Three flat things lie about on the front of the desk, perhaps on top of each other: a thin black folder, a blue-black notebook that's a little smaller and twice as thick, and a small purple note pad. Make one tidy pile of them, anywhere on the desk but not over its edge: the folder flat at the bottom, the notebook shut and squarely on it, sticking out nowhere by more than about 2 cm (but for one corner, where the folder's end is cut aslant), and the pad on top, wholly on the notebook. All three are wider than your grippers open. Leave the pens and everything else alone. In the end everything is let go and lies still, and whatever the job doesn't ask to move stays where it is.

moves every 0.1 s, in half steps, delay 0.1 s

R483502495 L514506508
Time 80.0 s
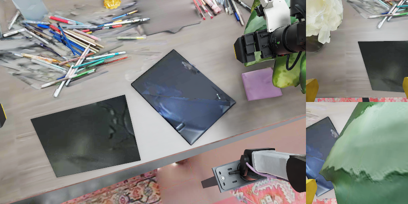C569 R570642340487587547596499528094 L400642291487587547596500528094

R465502491 L531510516500502500500
R441506482 L549520534500506500487
R428504477 L556522546500508500487
R431502478504506501500 L551522549502506501493
R435502487503514503500 L550526553502506501488
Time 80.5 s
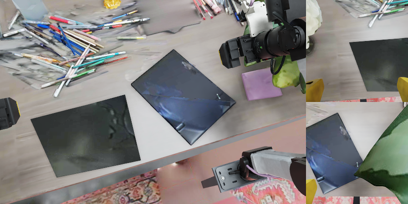C569 R557644336485588544594500533094 L410646297491588547598500519082

R435506495501520502500 L549532557502508501488
R430510500499522502500 L554534560502510501494
R450512507499520502500 L537524547
R461516523499526504500 L540522544502506499492
R465518532499532504500 L548524544502508501491
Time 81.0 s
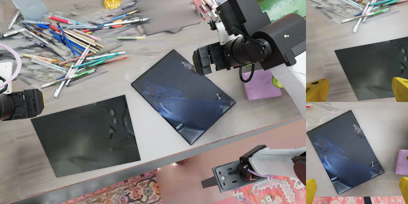C569 R544647334487590543596501528094 L421652306495588547599500511067

R455526538497534505500 L562532548502512501495
R461520531499528504500 L550530538500508500500
R474518536500528506500 L547530535502506501493
R485516541500532506500 L552528537502508501493
R485524548498534506500 L564534538502512501500
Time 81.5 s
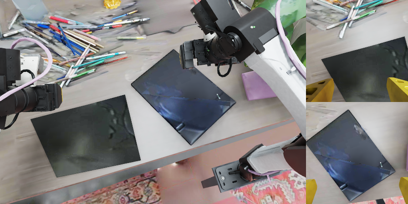C569 R538654339493592539599503512094 L433657312499588547600500501056

R489520541499526504500 L551528532502510501500
R494524540499526504500 L550532528502508501493
R497524543501528504500 L557530526502510501493
R499532549499532504500 L571536527502512501500
R497526541499526504500 L556532523500510500500
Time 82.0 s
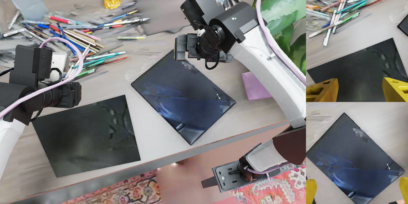C569 R535661346497593536600505497094 L446663317505588547600500490049

R499530541497526503500 L555534519500508500494
R501530542497528503500 L559534518502510501494
R500540548495532503500 L572540517502512501500
R498530539498526501500 L558534514500510500500
R500532537498526501500 L557536511500508500495
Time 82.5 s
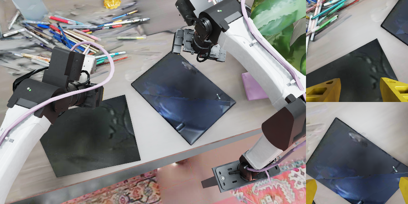C569 R535670352502595530598504481094 L460670319509589546598500480044

R502532538499528504500 L560536508502510501495
R505540543497532503500 L573542505502512501500
R505534536498526501500 L559536503500510500500
R503538534498526501500 L557536503500508500493
R503538534498528501500 L560536499502510501493
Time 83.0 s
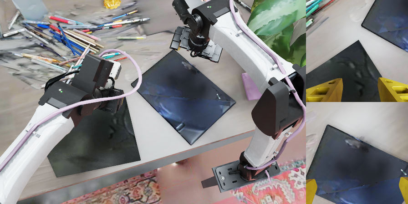C569 R535678358506596526594504466094 L472676319514588545596500471036

R506546539498530501500 L571544496502512501500
R508538533498526501500 L559538495499510502500
R509542529498526501500 L557540495499510502492
R511544530496528501500 L558538491502510501492
R510554532494530500500 L568544487502512501500
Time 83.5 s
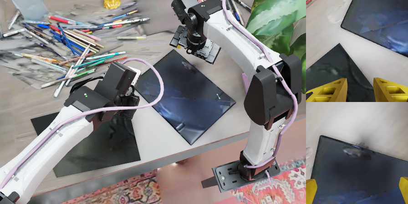C569 R537687363508597523588504452094 L485682318518588543593500462025

R510546525494526498500 L556538486500510500500
R510546523496526499500 L556540486500508500492
R510544523496528501500 L557540482500508500492
R514554526496530501500 L566548476499510502500
R513546522496524499500 L553540479499510502500
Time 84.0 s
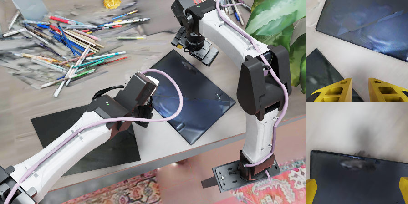C569 R538697367512598517579501439094 L498689313522588541588500453018

R510538515496520499500 L550542476499510502492
R508530510496518499500 L550542474502510501492
R510530511496518499500 L561548467502512501500
R510526509496516499500 L549542472499510502500
R509518506496510499500 L545540473499508502500
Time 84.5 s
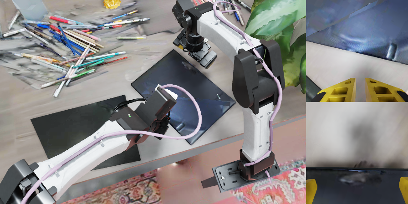C569 R540704369514598514572500431094 L510696306526589538583500444010

R505508503498506499500 L537534477500506500500
R503504503 L535534476502506501500
R502504501 L532534473
R504504501 L527532478499504502500
R504504499 L516524488
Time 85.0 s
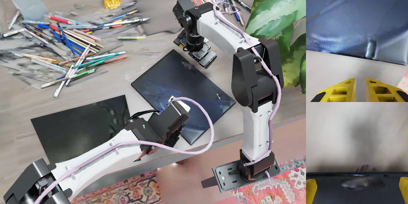C569 R540704371513598515571501429094 L517701301529588537580500439010

R505504497 L510522492499500502490
R503504495 L509522490499500502490
R502502494 L509524488499502504500
L510526486
L510526486499502504500
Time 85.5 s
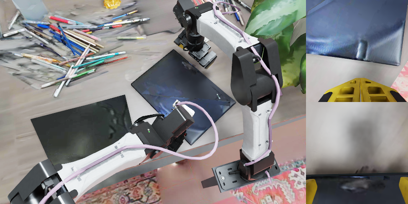C569 R540705370514598513570500429094 L519702299530588537578499438000

L509524488
L506520491
L502518494
L497518497
L496516499
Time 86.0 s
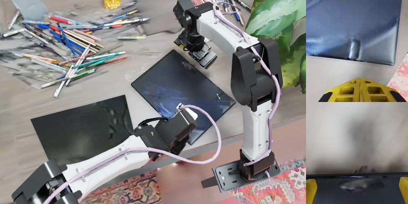C569 R540705370514598513570499429094 L521703298530588536578499437000

L496516499
L496516499
L497514497
L497510497
L499504498
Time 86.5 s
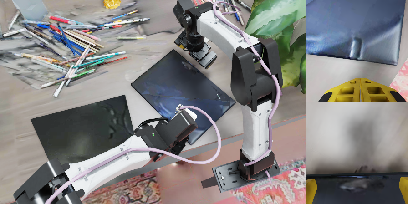C569 R540705370514598513570499429094 L520705297529589536578500438000

hold
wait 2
R504514499 L499514502
R509528498 L499528502
R514550493 L497548503
R519564493 L497560505
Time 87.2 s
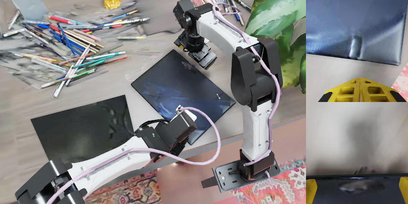C569 R541708369514598512570499429094 L520709297528589536578501438000

R515556498 L500550506
R508540508 L504536509
R501532513506498502500 L508520508503502495500
R500532508 L506518508
R497528497 L508516510
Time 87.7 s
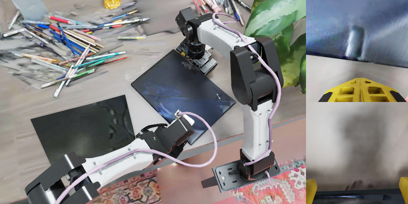C569 R543715369514598513569500428094 L521716298529588537578500438000

R491522487 L509516513
R487516488498492501500 L512518509
R486518490495490505500 L515520504
R482520489490484506500 L515522498497500505500
R476520489487480509500 L516524494497498505500
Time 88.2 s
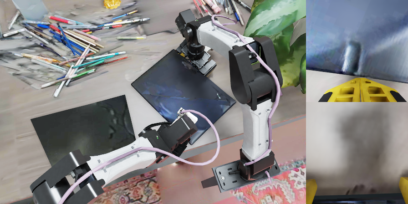C569 R542716369513598513570500429094 L524716300531587539579500438000

R469522492484474512500 L521526491497496503500
R466524489479472515500 L528528489498496501500
R461526483475468516500 L530528487498496499500
R460526479473464518500 L532528488498496499500
R455526474468462518500 L534528488498496499500
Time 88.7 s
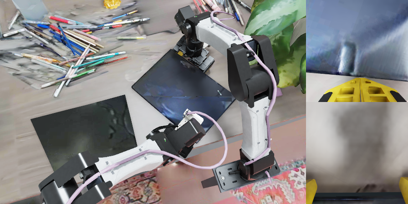C569 R539717372507599510578501438094 L529716300530585544581502441000

R454524469466460518500 L538528489499496498500
R453524465469458515500 L537528491501496498500
R453526459475458510500 L537528493501496498500
R452524456480456507500 L538528496501496498500
R448526453482454504500 L538530498503496497500
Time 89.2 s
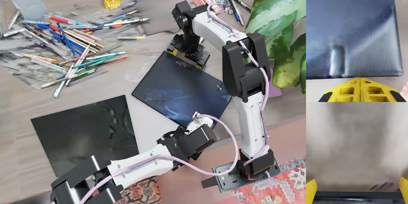C569 R533717373501600503588501453094 L538716299533581548582501443000

R447526451482454504500 L535530501505496497500
R449526449483454502500 L532530504505494497500
R456526449482456499500 L531530508507494498500
R460526450482456499500 L528530510507494498500
R464526449482460499500 L522530512506494500500
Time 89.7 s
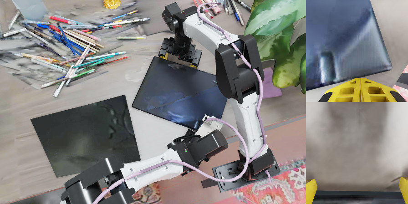C569 R525717371499600503596501474094 L547716300537575555583500445000

R468526448482462497500 L518530511504494501500
R474526450482468497500 L510532509501496502500
R479526453482474497500 L502532509501496504500
R487526457482480497500 L486518498498498506500
R492526461482484497500 L473502491496498507500
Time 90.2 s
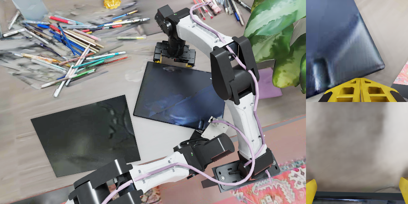C569 R521717369499600503599501486094 L552716301538571560584499446000

R493526455484486498500 L456490486496498507500
R493526450484486498500 L444478485495498509500
R491526448484486498500 L442470486495498509500
R492526446482486497500 L453464491497500505500
R492526446482486497500 L465458499
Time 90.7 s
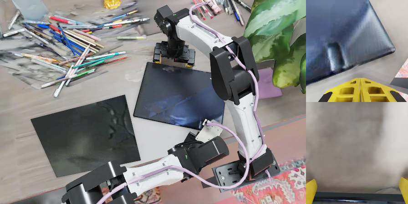C569 R521717369500600503599501488094 L545716298535573559585502447000

R491526442482486499500 L472454503
R489526439482486499500 L480450507
R490526437482486499500 L481450507
R488526437480488499500 L483450508
R490526437480488499500 L481452507
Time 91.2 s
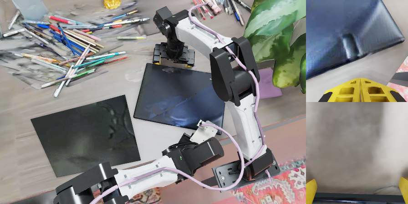C569 R521717368500600505600500490094 L541713297534574558585503447000

R490526437478488498500 L481452507
R490526437478488498500 L486456507
R492526438478490498500 L492460508
R491526440478490498500 L496464507
R493526440478490498500 L496466507
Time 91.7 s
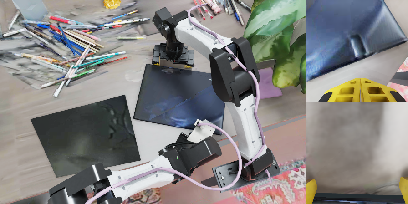C569 R520717368500600505600500491094 L539712297534574559585503448000

R493526440478490498500 L496466507
R493526440478490498500 L496466507
R493526440478490498500 L498470508
R493526440478490498500 L499480504
R493526440478490498500 L500494500
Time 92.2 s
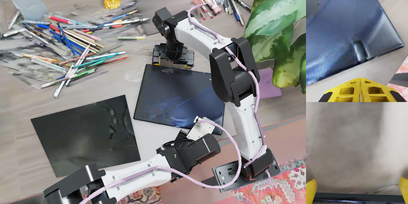C569 R520717368500600505600500491094 L539707298536572559585501448000

R493526440478490498500 L501504498
R493526440478490498500 L499504498
R493526440478490498500
R493526440478490498500
R500500500500500500500 L500500500
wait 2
R497502497
R493502486494498500500 L485488502500500500514
R490502475487498501500 L468478504500500500507
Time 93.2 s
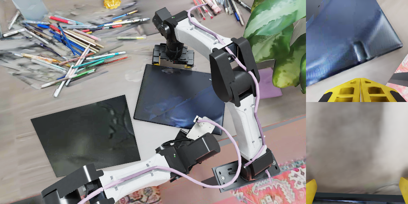C569 R520717368500600505600500491094 L538707298536573558585501447003

R487502470484498500500 L446460510500498500508
R485504463482498499500 L437442520
R486508459480496499500 L436438524501496498500
R488510453482494499500 L434444524500496500509
R489512447484492500500 L430456521497496503509
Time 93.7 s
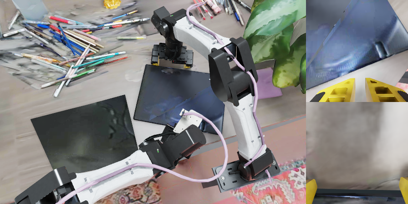C569 R519716366500600501600500490094 L526697302534572560587500450015

R490514444485490500500 L426464520494496507500
R494512445486490498500 L444476514495498505500
R493508442486488498500 L443476512497498505510
R493508440486486498500 L437476510495496505510
R495508434486484498500 L427470516494494507505
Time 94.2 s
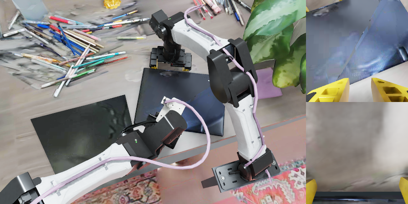C569 R518717364500600500600500492094 L513690306530574560589501453029

R494508436486486498500 L442472516497494505500
R497510435486486498500 L443474514497496505509
R497510435486486498500 L439474511495496505509
R496510429486484498500 L426468515493492504505
R497510433486484498500 L441472511495494503500
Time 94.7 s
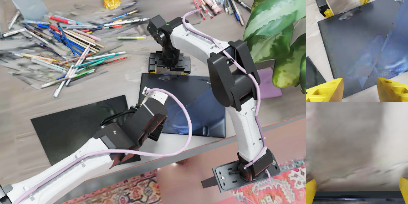C569 R517717358499600500600501497094 L499684310525576560591502460037

R497510433486484498500 L442472507495494503509
R497510433486484498500 L442470507495494503509
R498510429486484498500 L429464510495490503500
R499510434486486498500 L444464510496492501500
R497510433486486498500 L447460506496494501508
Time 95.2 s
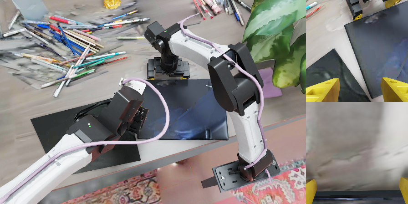C569 R515717353499600501600501503094 L484679312518579559594503467046

R497508433486486496500 L443456505496494501508
R499510427486484496500 L430452506496490501500
R499508434486486498500 L445458504498492499500
R502510432485486496500 L447458498498492499507
R501508434486486496500 L443460495496492501507
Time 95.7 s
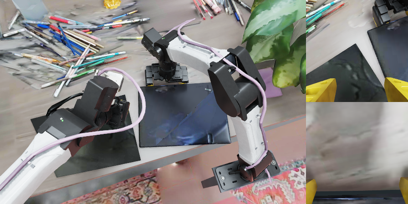C569 R514717348499600501600501508094 L472673313513580558596503474057

R500508430486486496500 L429454494494488500500
R502510432486488496500 L445458496496492499500
R502510432486488496500 L447458490496492499508
R503508433486488496500 L443460483496492501508
R503508428486486496500 L430456481494488500500
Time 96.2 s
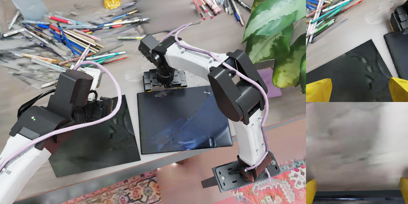C569 R512717342499600501599501513094 L458667312507582556598503482067

R503508435485488496500 L446460486496490499500
R503508435485488496500 L447460480496492499507
R505508433486488496500 L445464473494490498507
R505508427486488496500 L432460467492488498500
R506508431486488496500 L449462474496490499500
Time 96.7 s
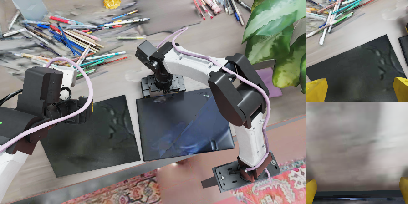C569 R511717337499600501598501518094 L444660308501584554600503493074

R506508438486490496500 L453462467494490498508
R507508444486492496500 L453464460492490498508
R507508442487492494500 L440460455492486498500
R509508444487492494500 L454466463494490498500
R510508449487494494500 L460466454494490498509
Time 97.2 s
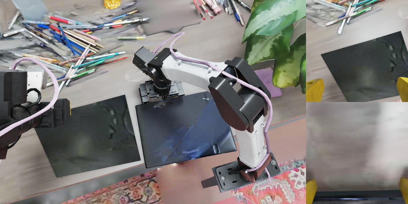C569 R509717333499600501597501522094 L432653301496586552600503504081

R514508456487496494500 L460468448493490496509
R515508460487496494500 L451464442491486495505
R514496462487496494500 L458464441493486496500
R514486464487496494500 L469470444493490496500
R512456462488494493500 L488484461493496496500
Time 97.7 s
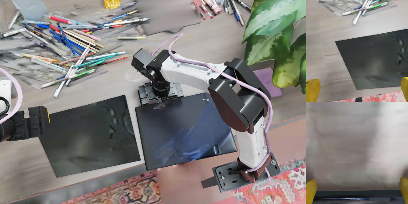C569 R509716331500600500597500524094 L422647291491587548599502514090

R511428459490490491500 L497492479495500497500
R507426467494492492500 L504496493
R505436450501484490494 L504494501
R505454433508476486494 L503494503
R504466437510476486500 L503492505
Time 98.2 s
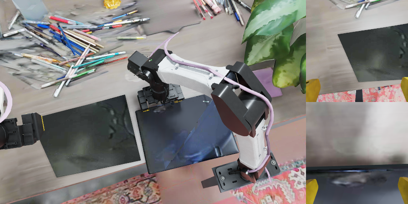C569 R509709322507600494595495532089 L422647287492589546599501515090

R512472433515472483495 L501494504
R520476439519472482495 L501496504
R522476456521478485500 L499502504
R523474454523476485495 L501502504
R525474453527472484495 L499502502
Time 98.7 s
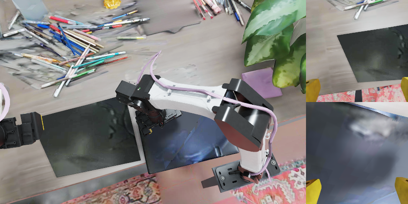C569 R510708305519598501585483550082 L422646288493588546599501514090

R523476469522480487500
R524474465524476488500
R528474466528474489500
R539474461532466488492
R539470455532462488492
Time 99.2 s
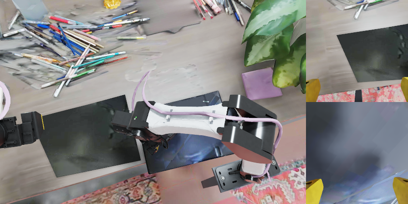C569 R515707293527595516570469564076 L422646288493588546599501514090

R538470465534462490492
R538472473536462491500
R539474479537462493495
R538474483536462495500
R534474488536462497500
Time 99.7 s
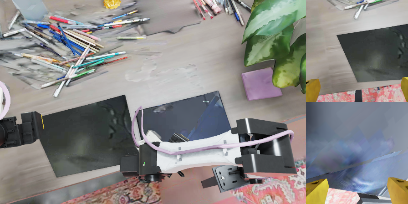C569 R523705282527588538546453575066 L422646288493588546599501514090

R533472492537460500500
R530474496537460502500
R527474499536460503500
R522474502536460505500
R520474503535458507500
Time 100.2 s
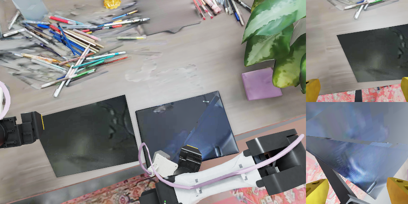C569 R530704276516579559522439576066 L422646288493588546599501514090

R517474507535458509500
R514472508534458511500
R510472509532458513500
R506472508531456515500
R504474507531456516500
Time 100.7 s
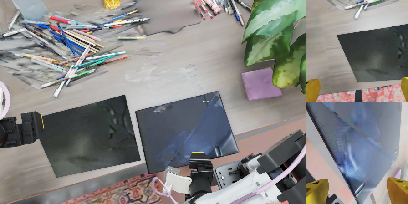C569 R536703274496568573500427568066 L422646288493588546599501514090

R502476507530454518500
R496496507526458519500
R492516506523460521500
R485534502513472520500
R478540498507484519500
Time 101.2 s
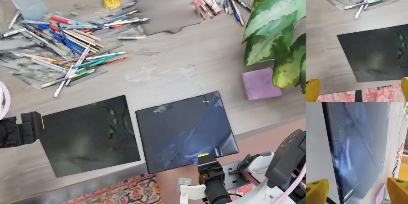C569 R539705275473556578485417554066 L422646288493588546599501514090

R474538495502492517500
R475534493500494516500
R478520496500496516500
R482514497500496515500
R482510497501496513500
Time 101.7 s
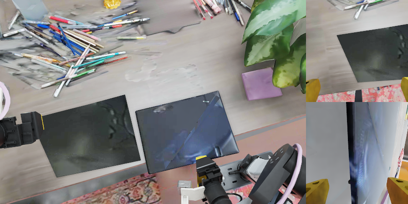C569 R538713274471555578487417554066 L422646288493588546599500514090

R485512500503496511500
R485512500503496511500
R485512502503496511500
R485510500503494511500
R485506500503494511500
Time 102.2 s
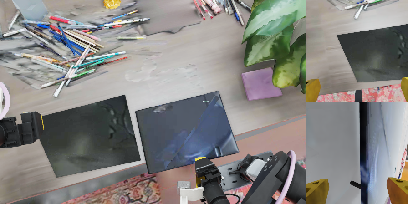C569 R538717274470555578488417554066 L422646288493588546599500514090

R485500500504494509500
R485494500504496509500
R487492503504496509500
R487492503504496509500
R487492503504496507500
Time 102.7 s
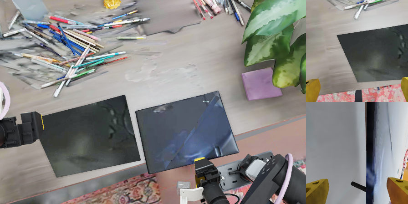C569 R538717274469555577488417555066 L422646288493588546599500514090

R489492503504496507500
R493494504503498505500
R497496503
hold
hold
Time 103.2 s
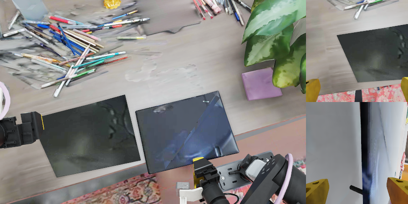C569 R536717274466553578489416553066 L422646288493588546599500514090

hold
R496500515500498500500
R494500531
R488498544500494500500
R480498544498490499500
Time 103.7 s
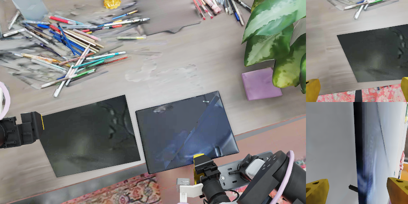C569 R537717280468552579490415552066 L422646288493588546599500514090

R474498536498486501500
R469500529498486499500
R470488511500486500493
R472476497502488501493
R478456490504490501486
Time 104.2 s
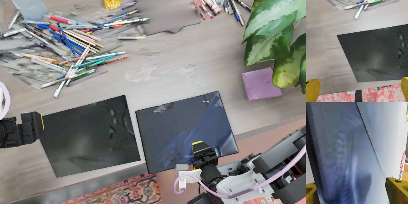C569 R535715287465553577489416553059 L422646288493588546599500514090

R486442490506492500489
R489432493508494500483
R490424497508496500488
R492422506510498503483
R491418512512498503488
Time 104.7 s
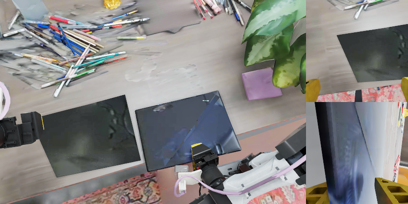C569 R534706286464553577488416552033 L422646288493588546599500514090

R491422516514498504481
R489424520514496502487
R489436518514496502479
R490448516512496501484
R490466506503500503488
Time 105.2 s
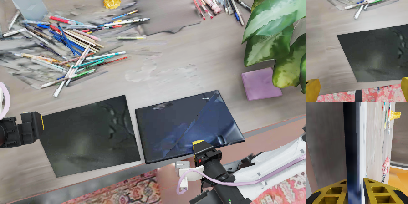C569 R534694289461545580488411544010 L422646288493588546599500514090

R493482496494500500490
R493460494494500498491
R493436494494500500491
R493420494
R494414500
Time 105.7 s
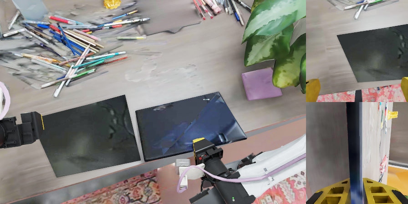C569 R534690288463552577488415551010 L422646288493588546599500514090

R494426507510498503491
R493438511515496506491
R491448512517496507491
R487450511516496510491
R483450510517496513491
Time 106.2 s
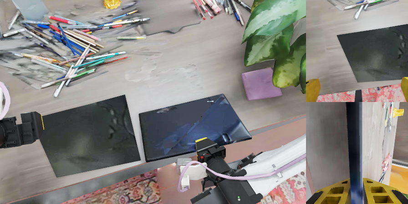C569 R535687287466555576484417553010 L422646288493588546599500514090

R483450510517496513491
R483454510515496512491
R485460510515496512491
R487468511515496512491
R489474511518498511491
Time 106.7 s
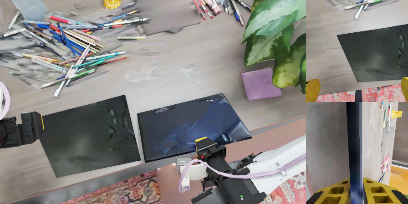C569 R534684287464555576485417553010 L422646288493588546599500514090

R489476511516498510491
R490482508512500507491
R492486506509500506491
R493492502505500505491
R496494501
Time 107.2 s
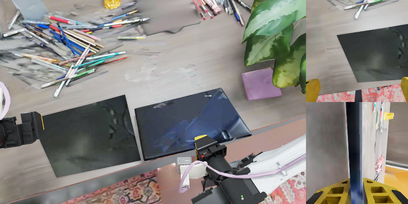C569 R533681289463550578487413548010 L422646288493588546599500514090

R496496501
R496496501
R496496501
R496496501
R496496501
R498496501
R498496501
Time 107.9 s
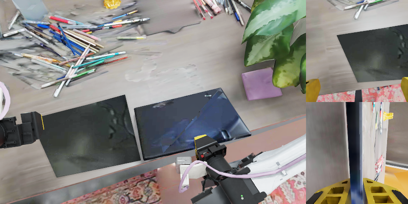C569 R533681289462550578488414549010 L422646288493588546599500514090

R498496501
R498496501
R499496502
R479496501
R457496497
R429496494504496501491
R410496488504492501491
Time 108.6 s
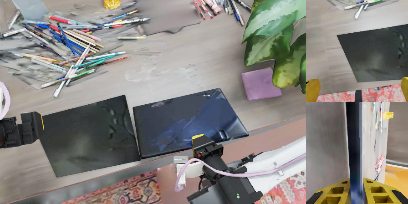C569 R529682289464550579487413549010 L422646288493588546599500514090

R398496487503492505491
R421494487503492505491
R419492487500492506491
R413492485500492508491
R398492487500494508491
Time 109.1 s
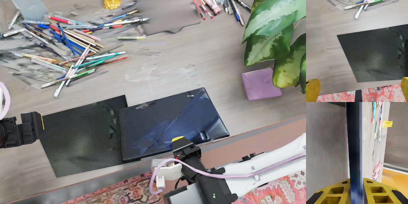C569 R515682288464549579483413546010 L422646288493588546599501514090

R412494487497494510491
R411492485497492512491
R407490483494492513491
R393492482494494513491
R407492483494494513491
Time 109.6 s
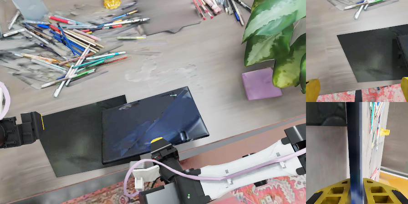C569 R500683287464548580480412544010 L422646288493588546599500514090

R406492481492494514491
R404492481492492514491
R391494481492492514491
R406494481490492516491
R404492479490492516491
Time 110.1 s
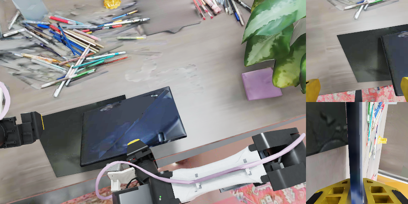C569 R485683286463547580479412542010 L422646288493588546599500514090

R398492477488492515491
R386492476488492515491
R404494479488492515491
R404494479488492515491
R400494478486490515491
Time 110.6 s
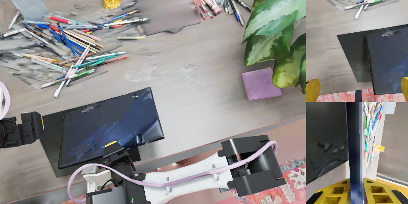C569 R470683285462546580479411541010 L422646288493588546599500514090

R390494477486490515491
R397494475486490515491
R405496475484490514491
R414496475484488512491
R419498476484488512491
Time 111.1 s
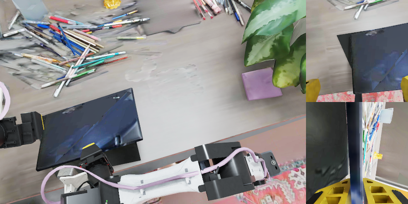C569 R454684283461545580480411540010 L422646288493588546599500514090

R435510479485490510491
R449520480482490512491
R466528481482490512491
R474530483482490514491
R476532483483490516491
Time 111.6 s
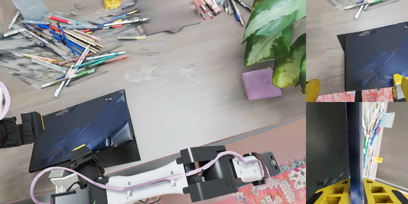C569 R450687283461545580478411540010 L422646288493588546599501514090

R478538482483490516491
R478540482482490514508
R483546479482490512500
R484552475480490507515
R485558471478488505515
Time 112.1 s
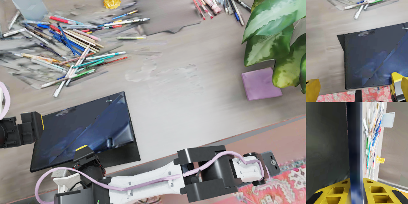C569 R450691284460543581483410539016 L422646288493588546599501514090

R485572463473488501521
R487590457467488499512
R490612454460486495513
R493626450453486491507
R496620439445484489505
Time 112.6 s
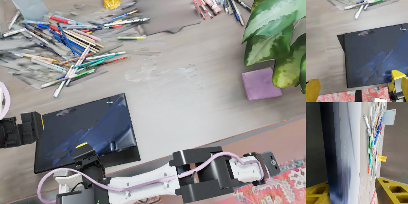C569 R450696284461544581485410541043 L422646288493588546599501514090

R500612430439484488500
R505598421434484484500
R507586413432484482500
R506576408427484480500
R504572406422484481500
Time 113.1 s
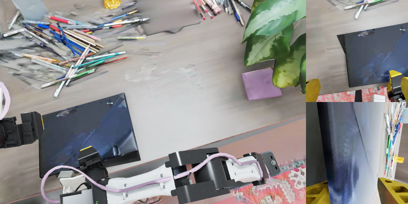C569 R452703280464559573481419556045 L422646288493588546599501514090

R505568412430486483500
R504564422438486485500
R509550434449488489500
R515540442455488490500
R538514450460488494500
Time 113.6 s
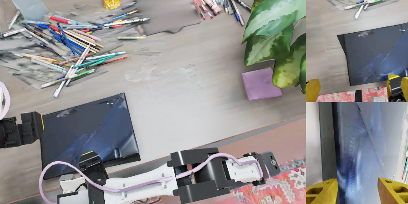C569 R453706276466570563477429567045 L422646288493588546599501514090

R566492455460488494500
R590476464460492494500
R596468472460496495500
R595494484461504492494
R597524493463512484494
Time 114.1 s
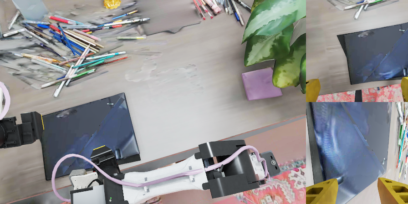C569 R467692279465570563481429568042 L422646288493588546599501514090

R595546501466518481500
R573556490466514481500
R577552492467516483494
R581544493466520487494
R595540501468526487500
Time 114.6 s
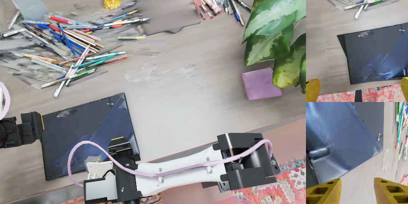C569 R479692286477570568489429569034 L422646288493588546599501514090

R599538510468528487489
R598540514468530487489
R599544516470530488495
R579548500468522487500
R574550501468522489494
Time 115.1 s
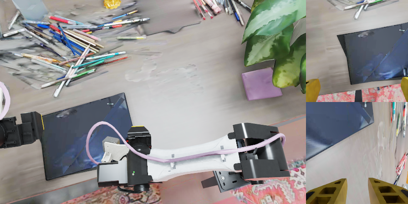C569 R493689297492567573501426568023 L422646288493588546599501514090

R572552509467522491494
R584554520467526491500
R572552509467522493500
R569554506466520495500
R568556508466520497500
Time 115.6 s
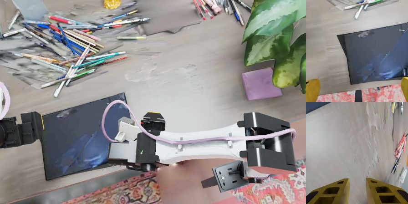C569 R504689308505566575511425565018 L422646288493588546599501514090

R576560516466524497500
R561558506465520499500
R557560503466518503494
R560562501466518503494
R568564508466520503500
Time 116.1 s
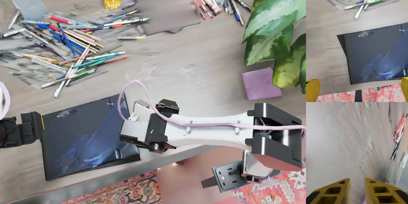C569 R517691319517564575519423561013 L422646288493588546599501514090

R553560502465516505500
R552562497465514507500
R555564496465514507500
R566566501465516507500
R551564495466514510500
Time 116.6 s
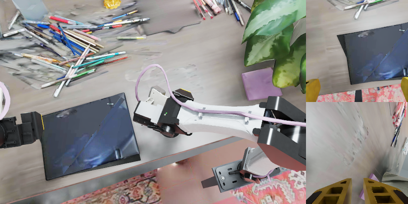C569 R531692329530563572528422557012 L422646288493588546599501514090

R552566491466512510500
R552566491468512512500
R564570494467516514500
R548566490469512515500
R545566485469510516495
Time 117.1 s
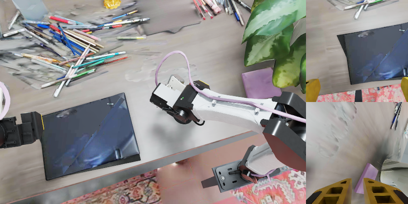C569 R546694335543562566534421551012 L422646288493588546599501514090

R549568486471510517495
R559570487470514519500
R546566483470510519500
R541566480472508519500
R543568478473508522500
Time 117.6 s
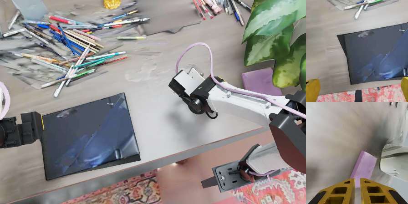C569 R561696339552560560539420546005 L422646288493588546599501514090

R555570480475512522500
R541568480475508522500
R531566477477506525500
R525566476479504525500
R526566474478504527500
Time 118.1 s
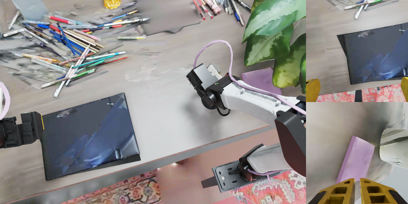C569 R576698339561559552543419540005 L422646288493588546599501514090

R519564474478504527500
R506564477480500528500
R490562477480494528500
R488562476480494530495
R486560476482494530495
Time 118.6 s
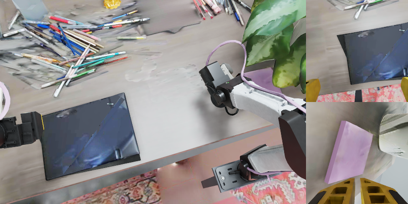C569 R584700339566558547545419537000 L422646288493588546599501514090

R488560476482494530500
R486562476482494530500
R484562475482494530500
R483562477482494530500
R481562476482492530500
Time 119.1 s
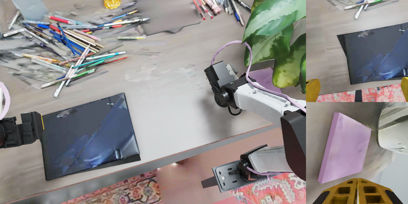C569 R588700338568557545546418534000 L422646288493588546599501514090

R477560479482490530500
R470560480483488533500
R468560481483488533500
R466560481483488533500
R466560481481488532500
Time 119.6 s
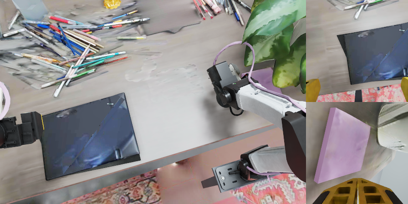C569 R589700338569557545546418534000 L422646288493588546599501514090

R466560481481490532500
R465556482481490532500
R464550488485490533500
R465544493485490531500
R466538495488492528500
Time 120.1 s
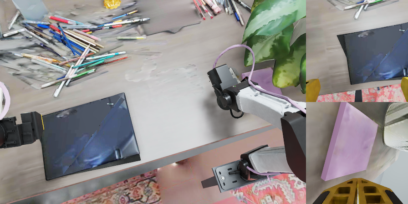C569 R589704336566561544548421538000 L422646288493588546599501514090

R469530498491494525500
R476524498492496521500
R480520497493496517500
R484516498494498513500
R490510499495498509500
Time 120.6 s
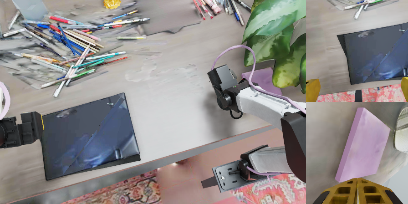C569 R586707335560568543554427542000 L422646288493588546599501514090

R494506500
hold
hold
hold
hold
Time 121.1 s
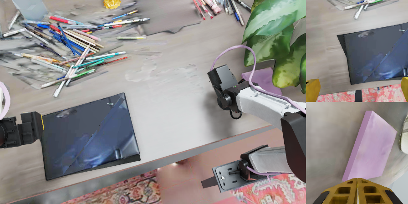C569 R585708335557570542556429543000 L422646288493588546599501514090

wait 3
R517502513
R531506523
R549512540
R554520554499494502500
R534518544499492502500
R522518541499488504500
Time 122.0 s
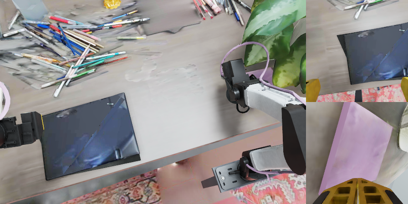C569 R596710340560570538558429540000 L422646288493588546599501514090

R514516539501486504500
R515522537500488506500
R516524533501492504500
R502526525501492504500
R492526521500492506500
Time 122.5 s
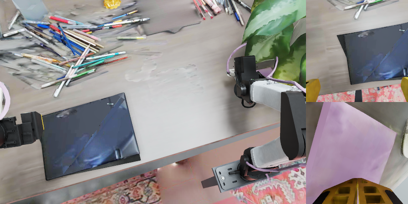C569 R600713345558572539558430542000 L422646288493588546599501514090

R482526504498492506500
R472524488497494505500
R463526478494494507500
R459526468494494507500
R448526453492494506500
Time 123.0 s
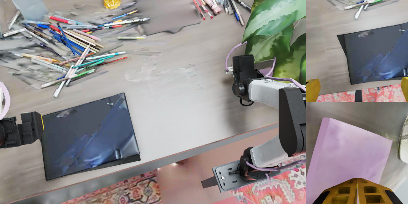C569 R598713346558570542557429541000 L422646288493588546599501514090

R444526439490494508500
R436526429487494509500
R441526426487496509500
R461526438488498507500
R468524440488500507500
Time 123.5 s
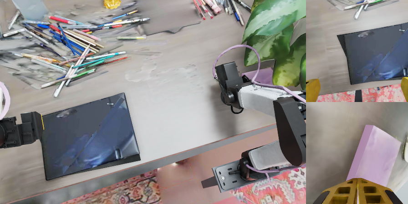C569 R586714340554571545556430544000 L422646288493588546599501514090

R474522443488500505500
R471512453493500504500
R477506461
R484506467
R487504470497502503500
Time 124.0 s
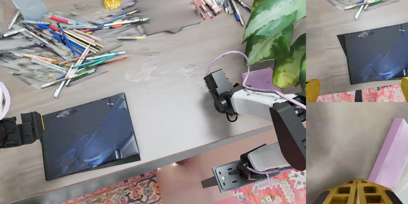C569 R581716334552574542557433548000 L422646288493588546599501514090

R488504474
R488504474
R486502476498498501500
R486502476
R491502481
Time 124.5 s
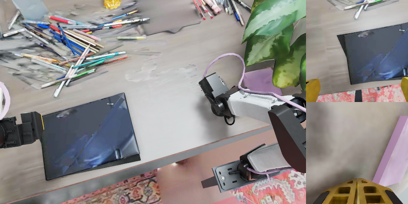C569 R578716331552575542557433548000 L422646288493588546599501514090

R496502484
R499502487
R499502487
R499502487
R499502489
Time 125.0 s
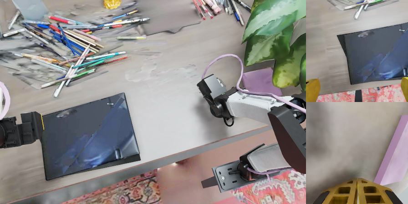C569 R578716331552575542558434547000 L422646288493588546599501514090

R501502490
R502504492
R502504494
hold
hold
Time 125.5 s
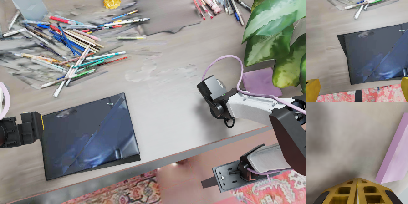C569 R577716330551575542558434548000 L422646288493588546599501514090

hold
R496498514503508497500
R493492527504518493500
R487484548506532487500
R484478566511542482500
R489472572514548479500
R498470568513550476500
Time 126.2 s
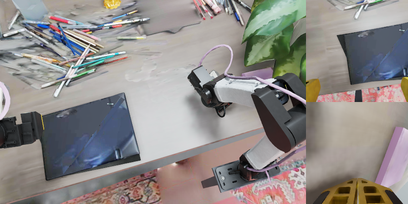C569 R573715340561572534563431536000 L422646288493588546599501514090

R512474563509552473500
R521478561505554472500
R535486561501554471500
R542490559499554473500
R552494555497552474500
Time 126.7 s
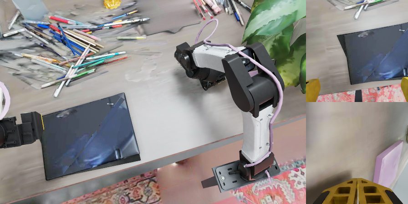C569 R571714357574565515564424510000 L422646288493588546599501514090

R555494550494548476500
R573496530492536477500
R584496510489524478500
R595498494488514482500
R594504496490506485500
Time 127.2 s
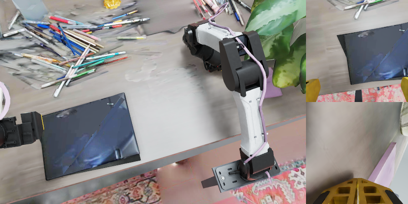C569 R582714365580560496560420493000 L422646288493588546599501514090

R583508493491500485500
R567508491493496488500
R545510485497494495500
R533512476498494499500
R530512467498488501500
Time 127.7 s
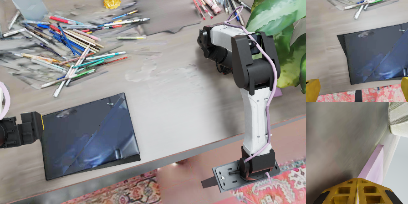C569 R593714361584554495554416497000 L422646288493588546599501514090

R529512462498482501500
R531512454497476503500
R530512456497474503500
R523512477499480504500
R518510486499484502500
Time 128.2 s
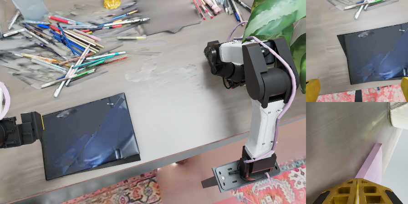C569 R598714349584554505554416505000 L422646288493588546599501514090

R516510488499488502500
R518510478498490501500
R518510480498494501500
R515510483
R514510485497498503500
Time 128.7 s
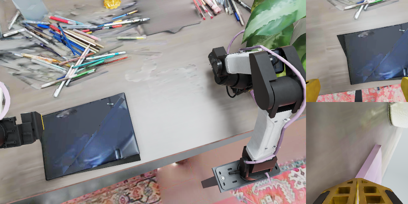C569 R600714346583554512553416507000 L422646288493588546599501514090

R513510481
R514510479495498503500
R514510479493498502500
R511510480495498503500
R510510486495500503500
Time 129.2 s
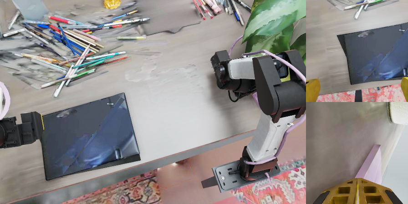C569 R601714343583554514553416508000 L422646288493588546599501514090

R509510490495500503500
R508510494493502502500
R508510494495502503500
R508510494495502503500
R508510494495502503500
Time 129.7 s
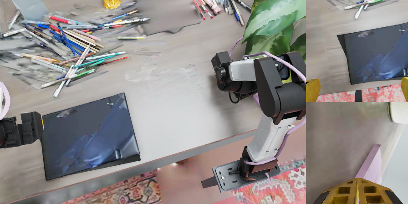C569 R601714342583554514553416508000 L422646288493588546599501514090

R506508493495502503500
R503508495
R502508494
R502508494
R502508494
R502508494
R501508496
R499508496
R499508496
R499508496
R501508496
R501506496
R501506496
R499506496
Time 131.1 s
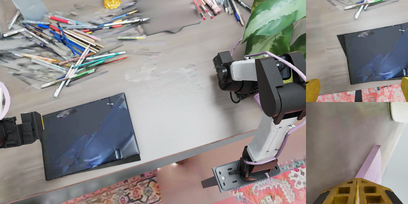C569 R602714342583554513553416508000 L422646288493588546599501514090

R499506496
R510506486
R521506477
R530504465498508499500
R533504461498516499500
R531504463498514499500
R530504458498512501500
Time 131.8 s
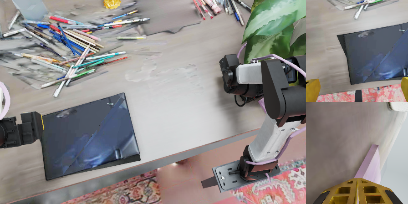C569 R608714337585552509552415505000 L422646288493588546599501514090

R522504463498506501500
R513504474
R493500488497504503500
R481494493497506503500
R464482488498514501500
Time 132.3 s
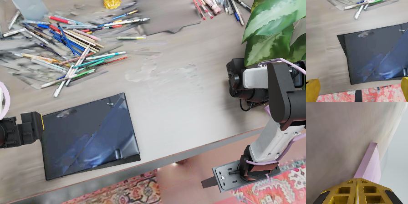C569 R611714332584553504553415502000 L422646288493588546599501514090

R452470485498518499500
R466456464499514496500
R493442440500510492500
R512440433501506490500
R522444433505500489500
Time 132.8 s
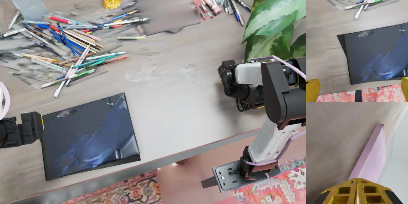C569 R606711324583556496556417501000 L422646288493588546599501514090

R529454437505494489500
R538464429503490488500
R533468455505488489500
R532476465506492491500
R534484466506498493500
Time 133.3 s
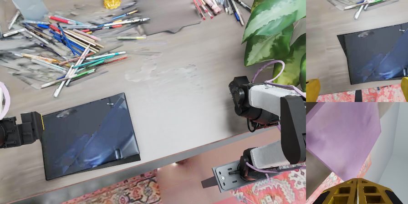C569 R611708307581558496558418501000 L422646288493588546599501514090

R538492450503502495500
R530490465504500493500
R523498467504508501514
R522506463504516509506
R521504466504518507500
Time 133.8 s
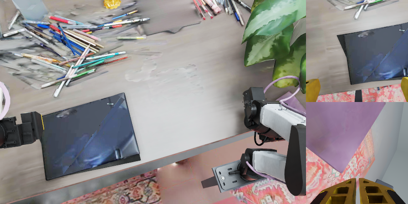C569 R616711294578562487562421495008 L422646288493588546599501514090

R515506467505520512500
R512508470506522516505
R511512466509528519506
R507512467511530522505
R503510474513528522500
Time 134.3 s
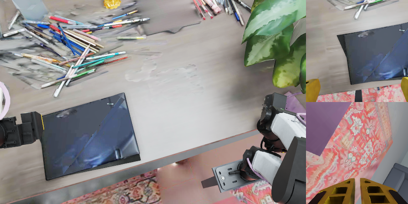C569 R617715283563573473570432477006 L422646288493588546599501514090

R502508478515530523500
R502504484517530521505
R503500488518530519505
R505494495522528518500
R505492497522528518500
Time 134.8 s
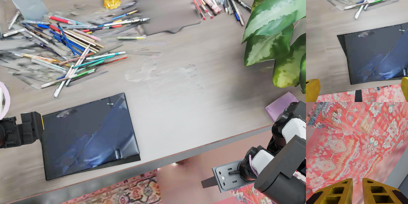C569 R616719276540586468571449451011 L422646288493588546599501514090

R505488497524528519500
R504486501524528517500
R507486504526528517506
R508484508529526516506
R513484514531524515505
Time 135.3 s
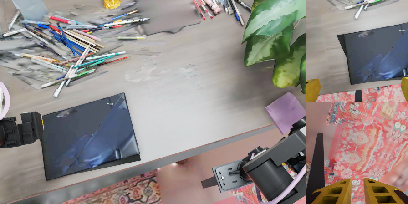C569 R614720273518595476560470426016 L422646288493588546599501514090

R514484518533522515500
R515482523535518516500
R518480527537516516500
R520480532540514515505
R521480537542512513505
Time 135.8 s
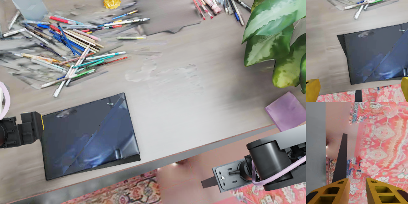C569 R615720275502600497546496411020 L422646288493588546599501514090

R524478542546508512508
R527476545546506512505
R533476548549502511509
R532476552549500509507
R533474554552498508511
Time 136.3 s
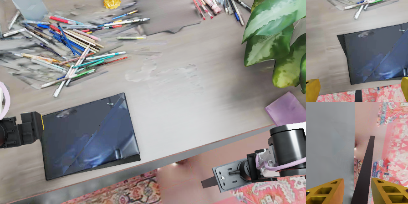C569 R617719282491596527535528411034 L422646288493588546599501514090

R533474556552498508508
R536474557554496508511
R536474559554496506507
R535476561554494506510
R533476561553494504507
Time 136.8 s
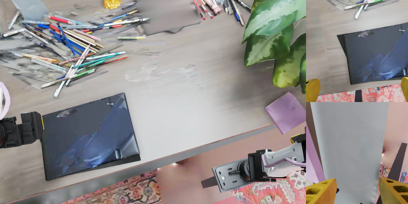C569 R622718291484581556529558424051 L422646288493588546599501514090

R527478545539496500500
R525480540535496499507
R526482536531496500507
R526486534529496501500
R523486531527496501500
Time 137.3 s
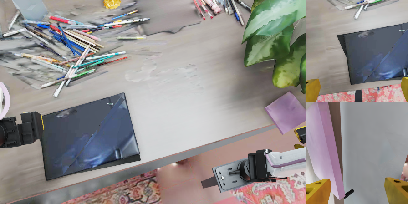C569 R625718298480566573525575439061 L422646288493588546599501514090

R517486523519496497500
R515486523517496498500
R515488523517496498500
R517492523516496500500
R514494524518496501500
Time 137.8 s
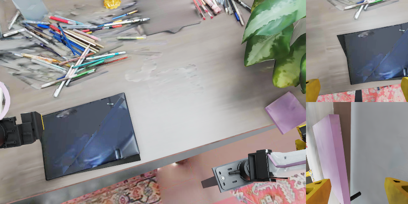C569 R627718301480557580523582447061 L422646288493588546599501514090

R511492520513494497500
R510490515509494496500
R510488511505494495500
R510490509503494495500
R506492508501494496500
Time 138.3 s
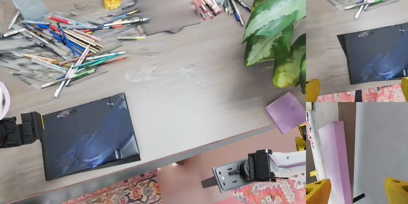C569 R628718303480553583522585452061 L422646288493588546599501514090

R506492508501494498500
R504494507
R501496504
R496498501
R496500499
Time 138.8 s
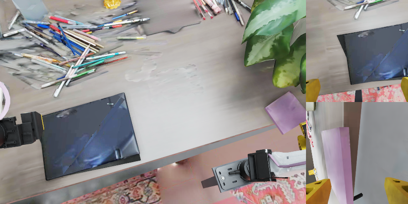C569 R629717304478553582525584453061 L422646288493588546599501514090

hold
hold
hold
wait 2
R491500512
R481500526
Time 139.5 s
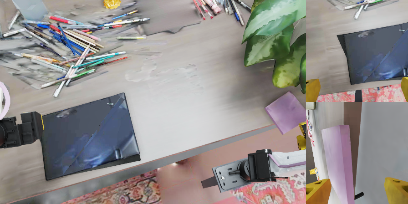C569 R628717304478552582524585453061 L422646288493588546599501514090

R471500540
R472496544
R480492544502504492500
R486492546502506492500
R497490534502506492500
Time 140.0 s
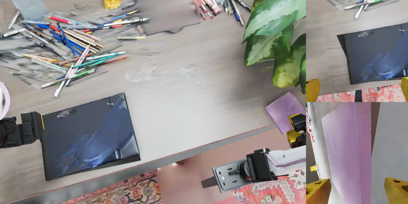C569 R619717312473552581524585453061 L422646288493588546599501514090

R506486522504506493500
R519470507505508495483
R516456500509506498483
R512448501511504499473
R510446503511504499482
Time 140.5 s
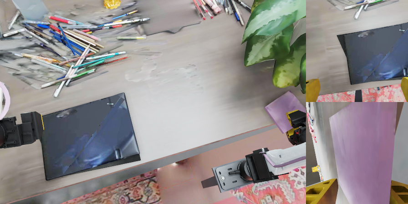C569 R619714314474552581523585453036 L422646288493588546599501514090

R503450505513502499474
R502456507511502499483
R503468505509502498481
R506484500501502496487
R507486496496502493490
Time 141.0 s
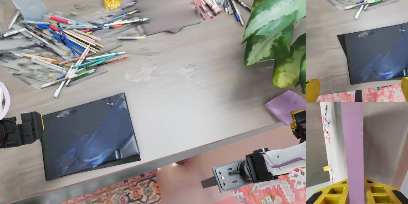C569 R619707316474544586520590460010 L422646288493588546599501514090

R507478496496500493490
R507460496495500495490
R509444496495502495490
R505456495497502495490
R501472496
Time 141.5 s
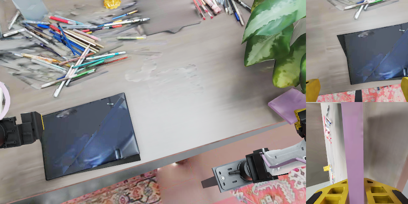C569 R620700316475545586523589460010 L422646288493588546599501514090

R499490496
R501496496
R503496497
R505496497
R505496497
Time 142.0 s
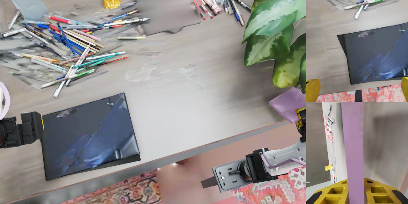C569 R619699316474545585521589459010 L422646288493588546599501514090

R504496499
hold
hold
hold
hold
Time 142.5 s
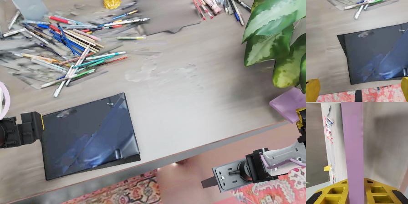C569 R620699315475546585521588458010 L422646288493588546599501514090

hold
R484498506501494498490
R465496514498490499490
R437496518498484501490
R411500522496480507490
R406504518495478509490
R405506514495478509490
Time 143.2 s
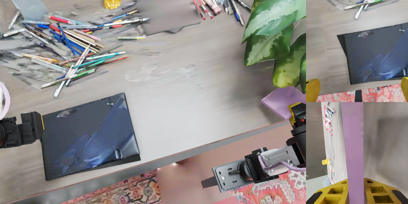C569 R609697319466547581527588460010 L422646288493588546599501514090

R407508508495478509490
R403510505495478509490
R431510502495484509490
R432510498496482507490
R427510495496480507490
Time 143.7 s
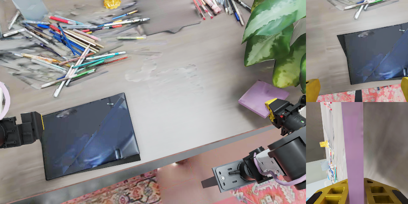C569 R593697321453548574530588463010 L422646288493588546599501514090

R407512492496474507490
R430510492498480508490
R433510488498480508490
R427512485498476508490
R418512480498472508490
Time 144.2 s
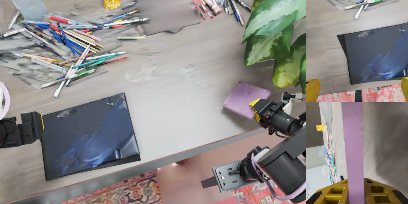C569 R578698319440548564535588467010 L422646288493588546599501514090

R415510475498468506490
R416508473498466506490
R432506476498472506490
R435504472500470508490
R432502469500466508490
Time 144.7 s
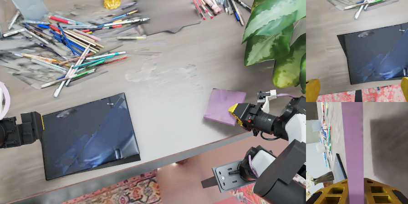C569 R563699315427548549541588475010 L422646288493588546599501514090

R421500462500456508490
R420498460502454507490
R423496461502456507490
R424496459502456507490
R422494460503460505490
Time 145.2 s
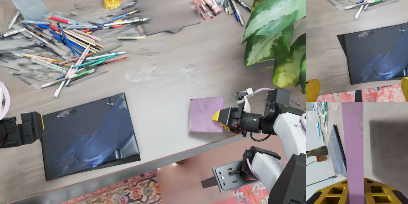C569 R547698307415548521548588491010 L422646288493588546599501514090

R421494464503462505490
R445496481503478505490
R450492495501490504490
R446486502501496504490
R426486507506492502490
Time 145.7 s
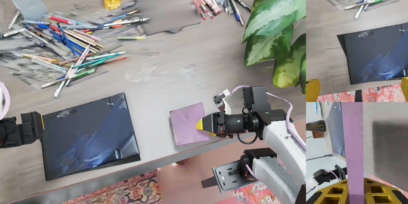C569 R534696299412547503547588503010 L422646288493588546599501514090

R417488523505496497490
R426494536505502495490
R423494540507508498490
R416482544514510504490
R402470540519508507490
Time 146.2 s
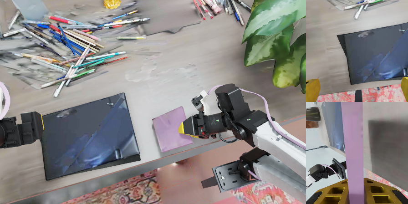C569 R520698297415552493551586504010 L422646288493588546599501514090

R422466543518510509490
R419466540517512513490
R413470531515514514490
R400474519513510514490
R418470522514510516490
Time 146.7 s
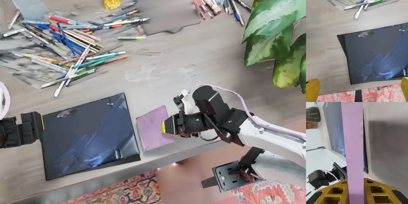C569 R506698296415553493553585505010 L422646288493588546599501514090

R413464531516514517490
R406464533516512517490
R392468525513510514490
R413470524513510514490
R413470524512510516490
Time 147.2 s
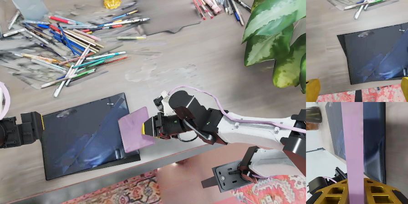C569 R491697297415552495552585506010 L422646288493588546599501514090

R409474521512510516490
R396476518511508513490
R415476517511508513490
R414474519510508515490
R410478518509508513490
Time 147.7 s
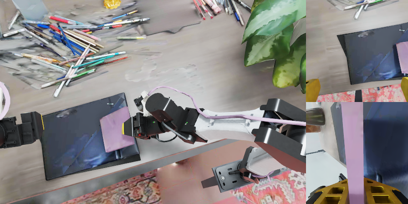C569 R477696297414552497551586507010 L422646288493588546599501514090

R395482513509506513490
R416482511509506513490
R423490510507506512490
R420500512508508510490
R428516512508506510490
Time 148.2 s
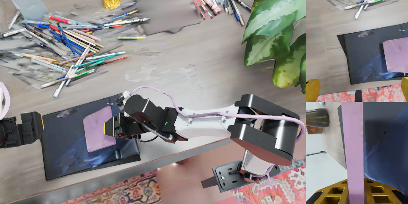C569 R462696297414551497551586507010 L422646288493588546599501514090

R446528510508506510490
R470532511508506510505
R476528512510506511500
R483524510510506503514
R487522509508504494512
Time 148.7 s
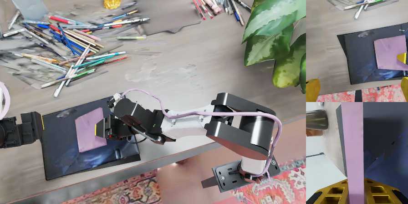C569 R456701297413550498550586508014 L422646288493588546599501514090

R490522508510504486522
R488518507512502485514
R494530507515502473516
R502546507516502463509
R522546512515502469505
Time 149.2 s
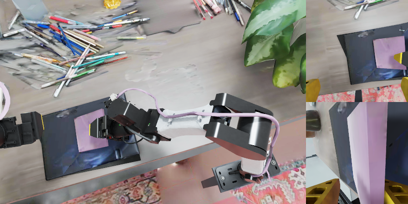C569 R455702297420560500559580510044 L422646288493588546599501514090

R541546515513502476500
R557542519510502484500
R559528518509502490500
R542502522511502499500
R528494520510502503500
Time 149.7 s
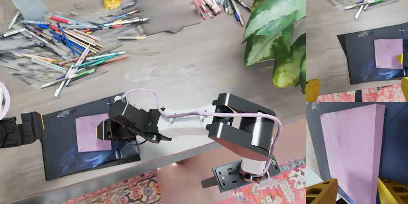C569 R464708298428569501569572511045 L422646288493588546599500514090

R523470516509500505507
R527448515507500504507
R536418520507500504512
R544402520508500502509
R541416517506498500510
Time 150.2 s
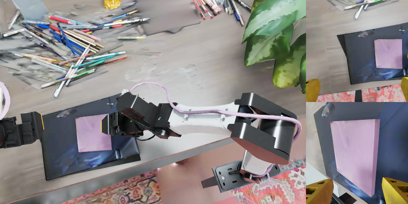C569 R470696301426568503567573512060 L422646288493588546599500514090

R534432513504498499505
R519466507
R509490505
R501500504
R496496507506498502500
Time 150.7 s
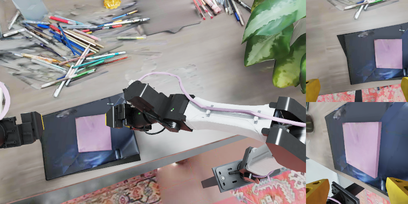C569 R475689301428569502569572511064 L422646288493588546599500514090

R491492510507498504500
R491490510507498506500
R491490510507500506500
R491492510505500505500
R492494506505500505500
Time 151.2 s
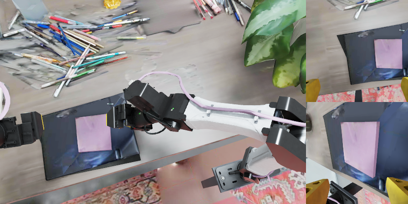C569 R475688302428569503569572513064 L422646288493588546599500514090

R492496506
R495498503
hold
R500504500
R502504501
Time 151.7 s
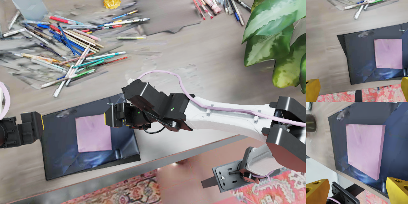C569 R474687302426567504566573515064 L422646288493588546599500514090

R502506499
R502506499
R502506499
R502504499
R502504499
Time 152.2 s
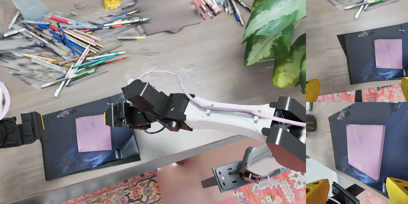C569 R474687302426567504566573515064 L422646288493588546599500514090

R502504499
R502504499
R502504499
R502504499
R502504499
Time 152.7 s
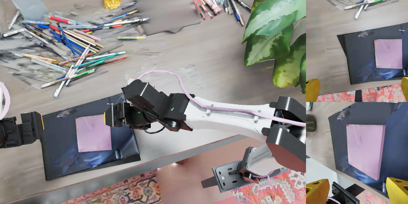C569 R474687302426567504566573515064 L422646288493588546599500514090

R502504501
R502504501
R502504499
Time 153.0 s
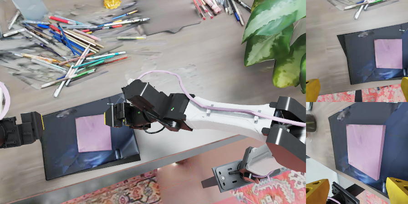C569 R474687302426567504566573515064 L422646288493588546599500514090

R502504499
R502504499
R502504501
done
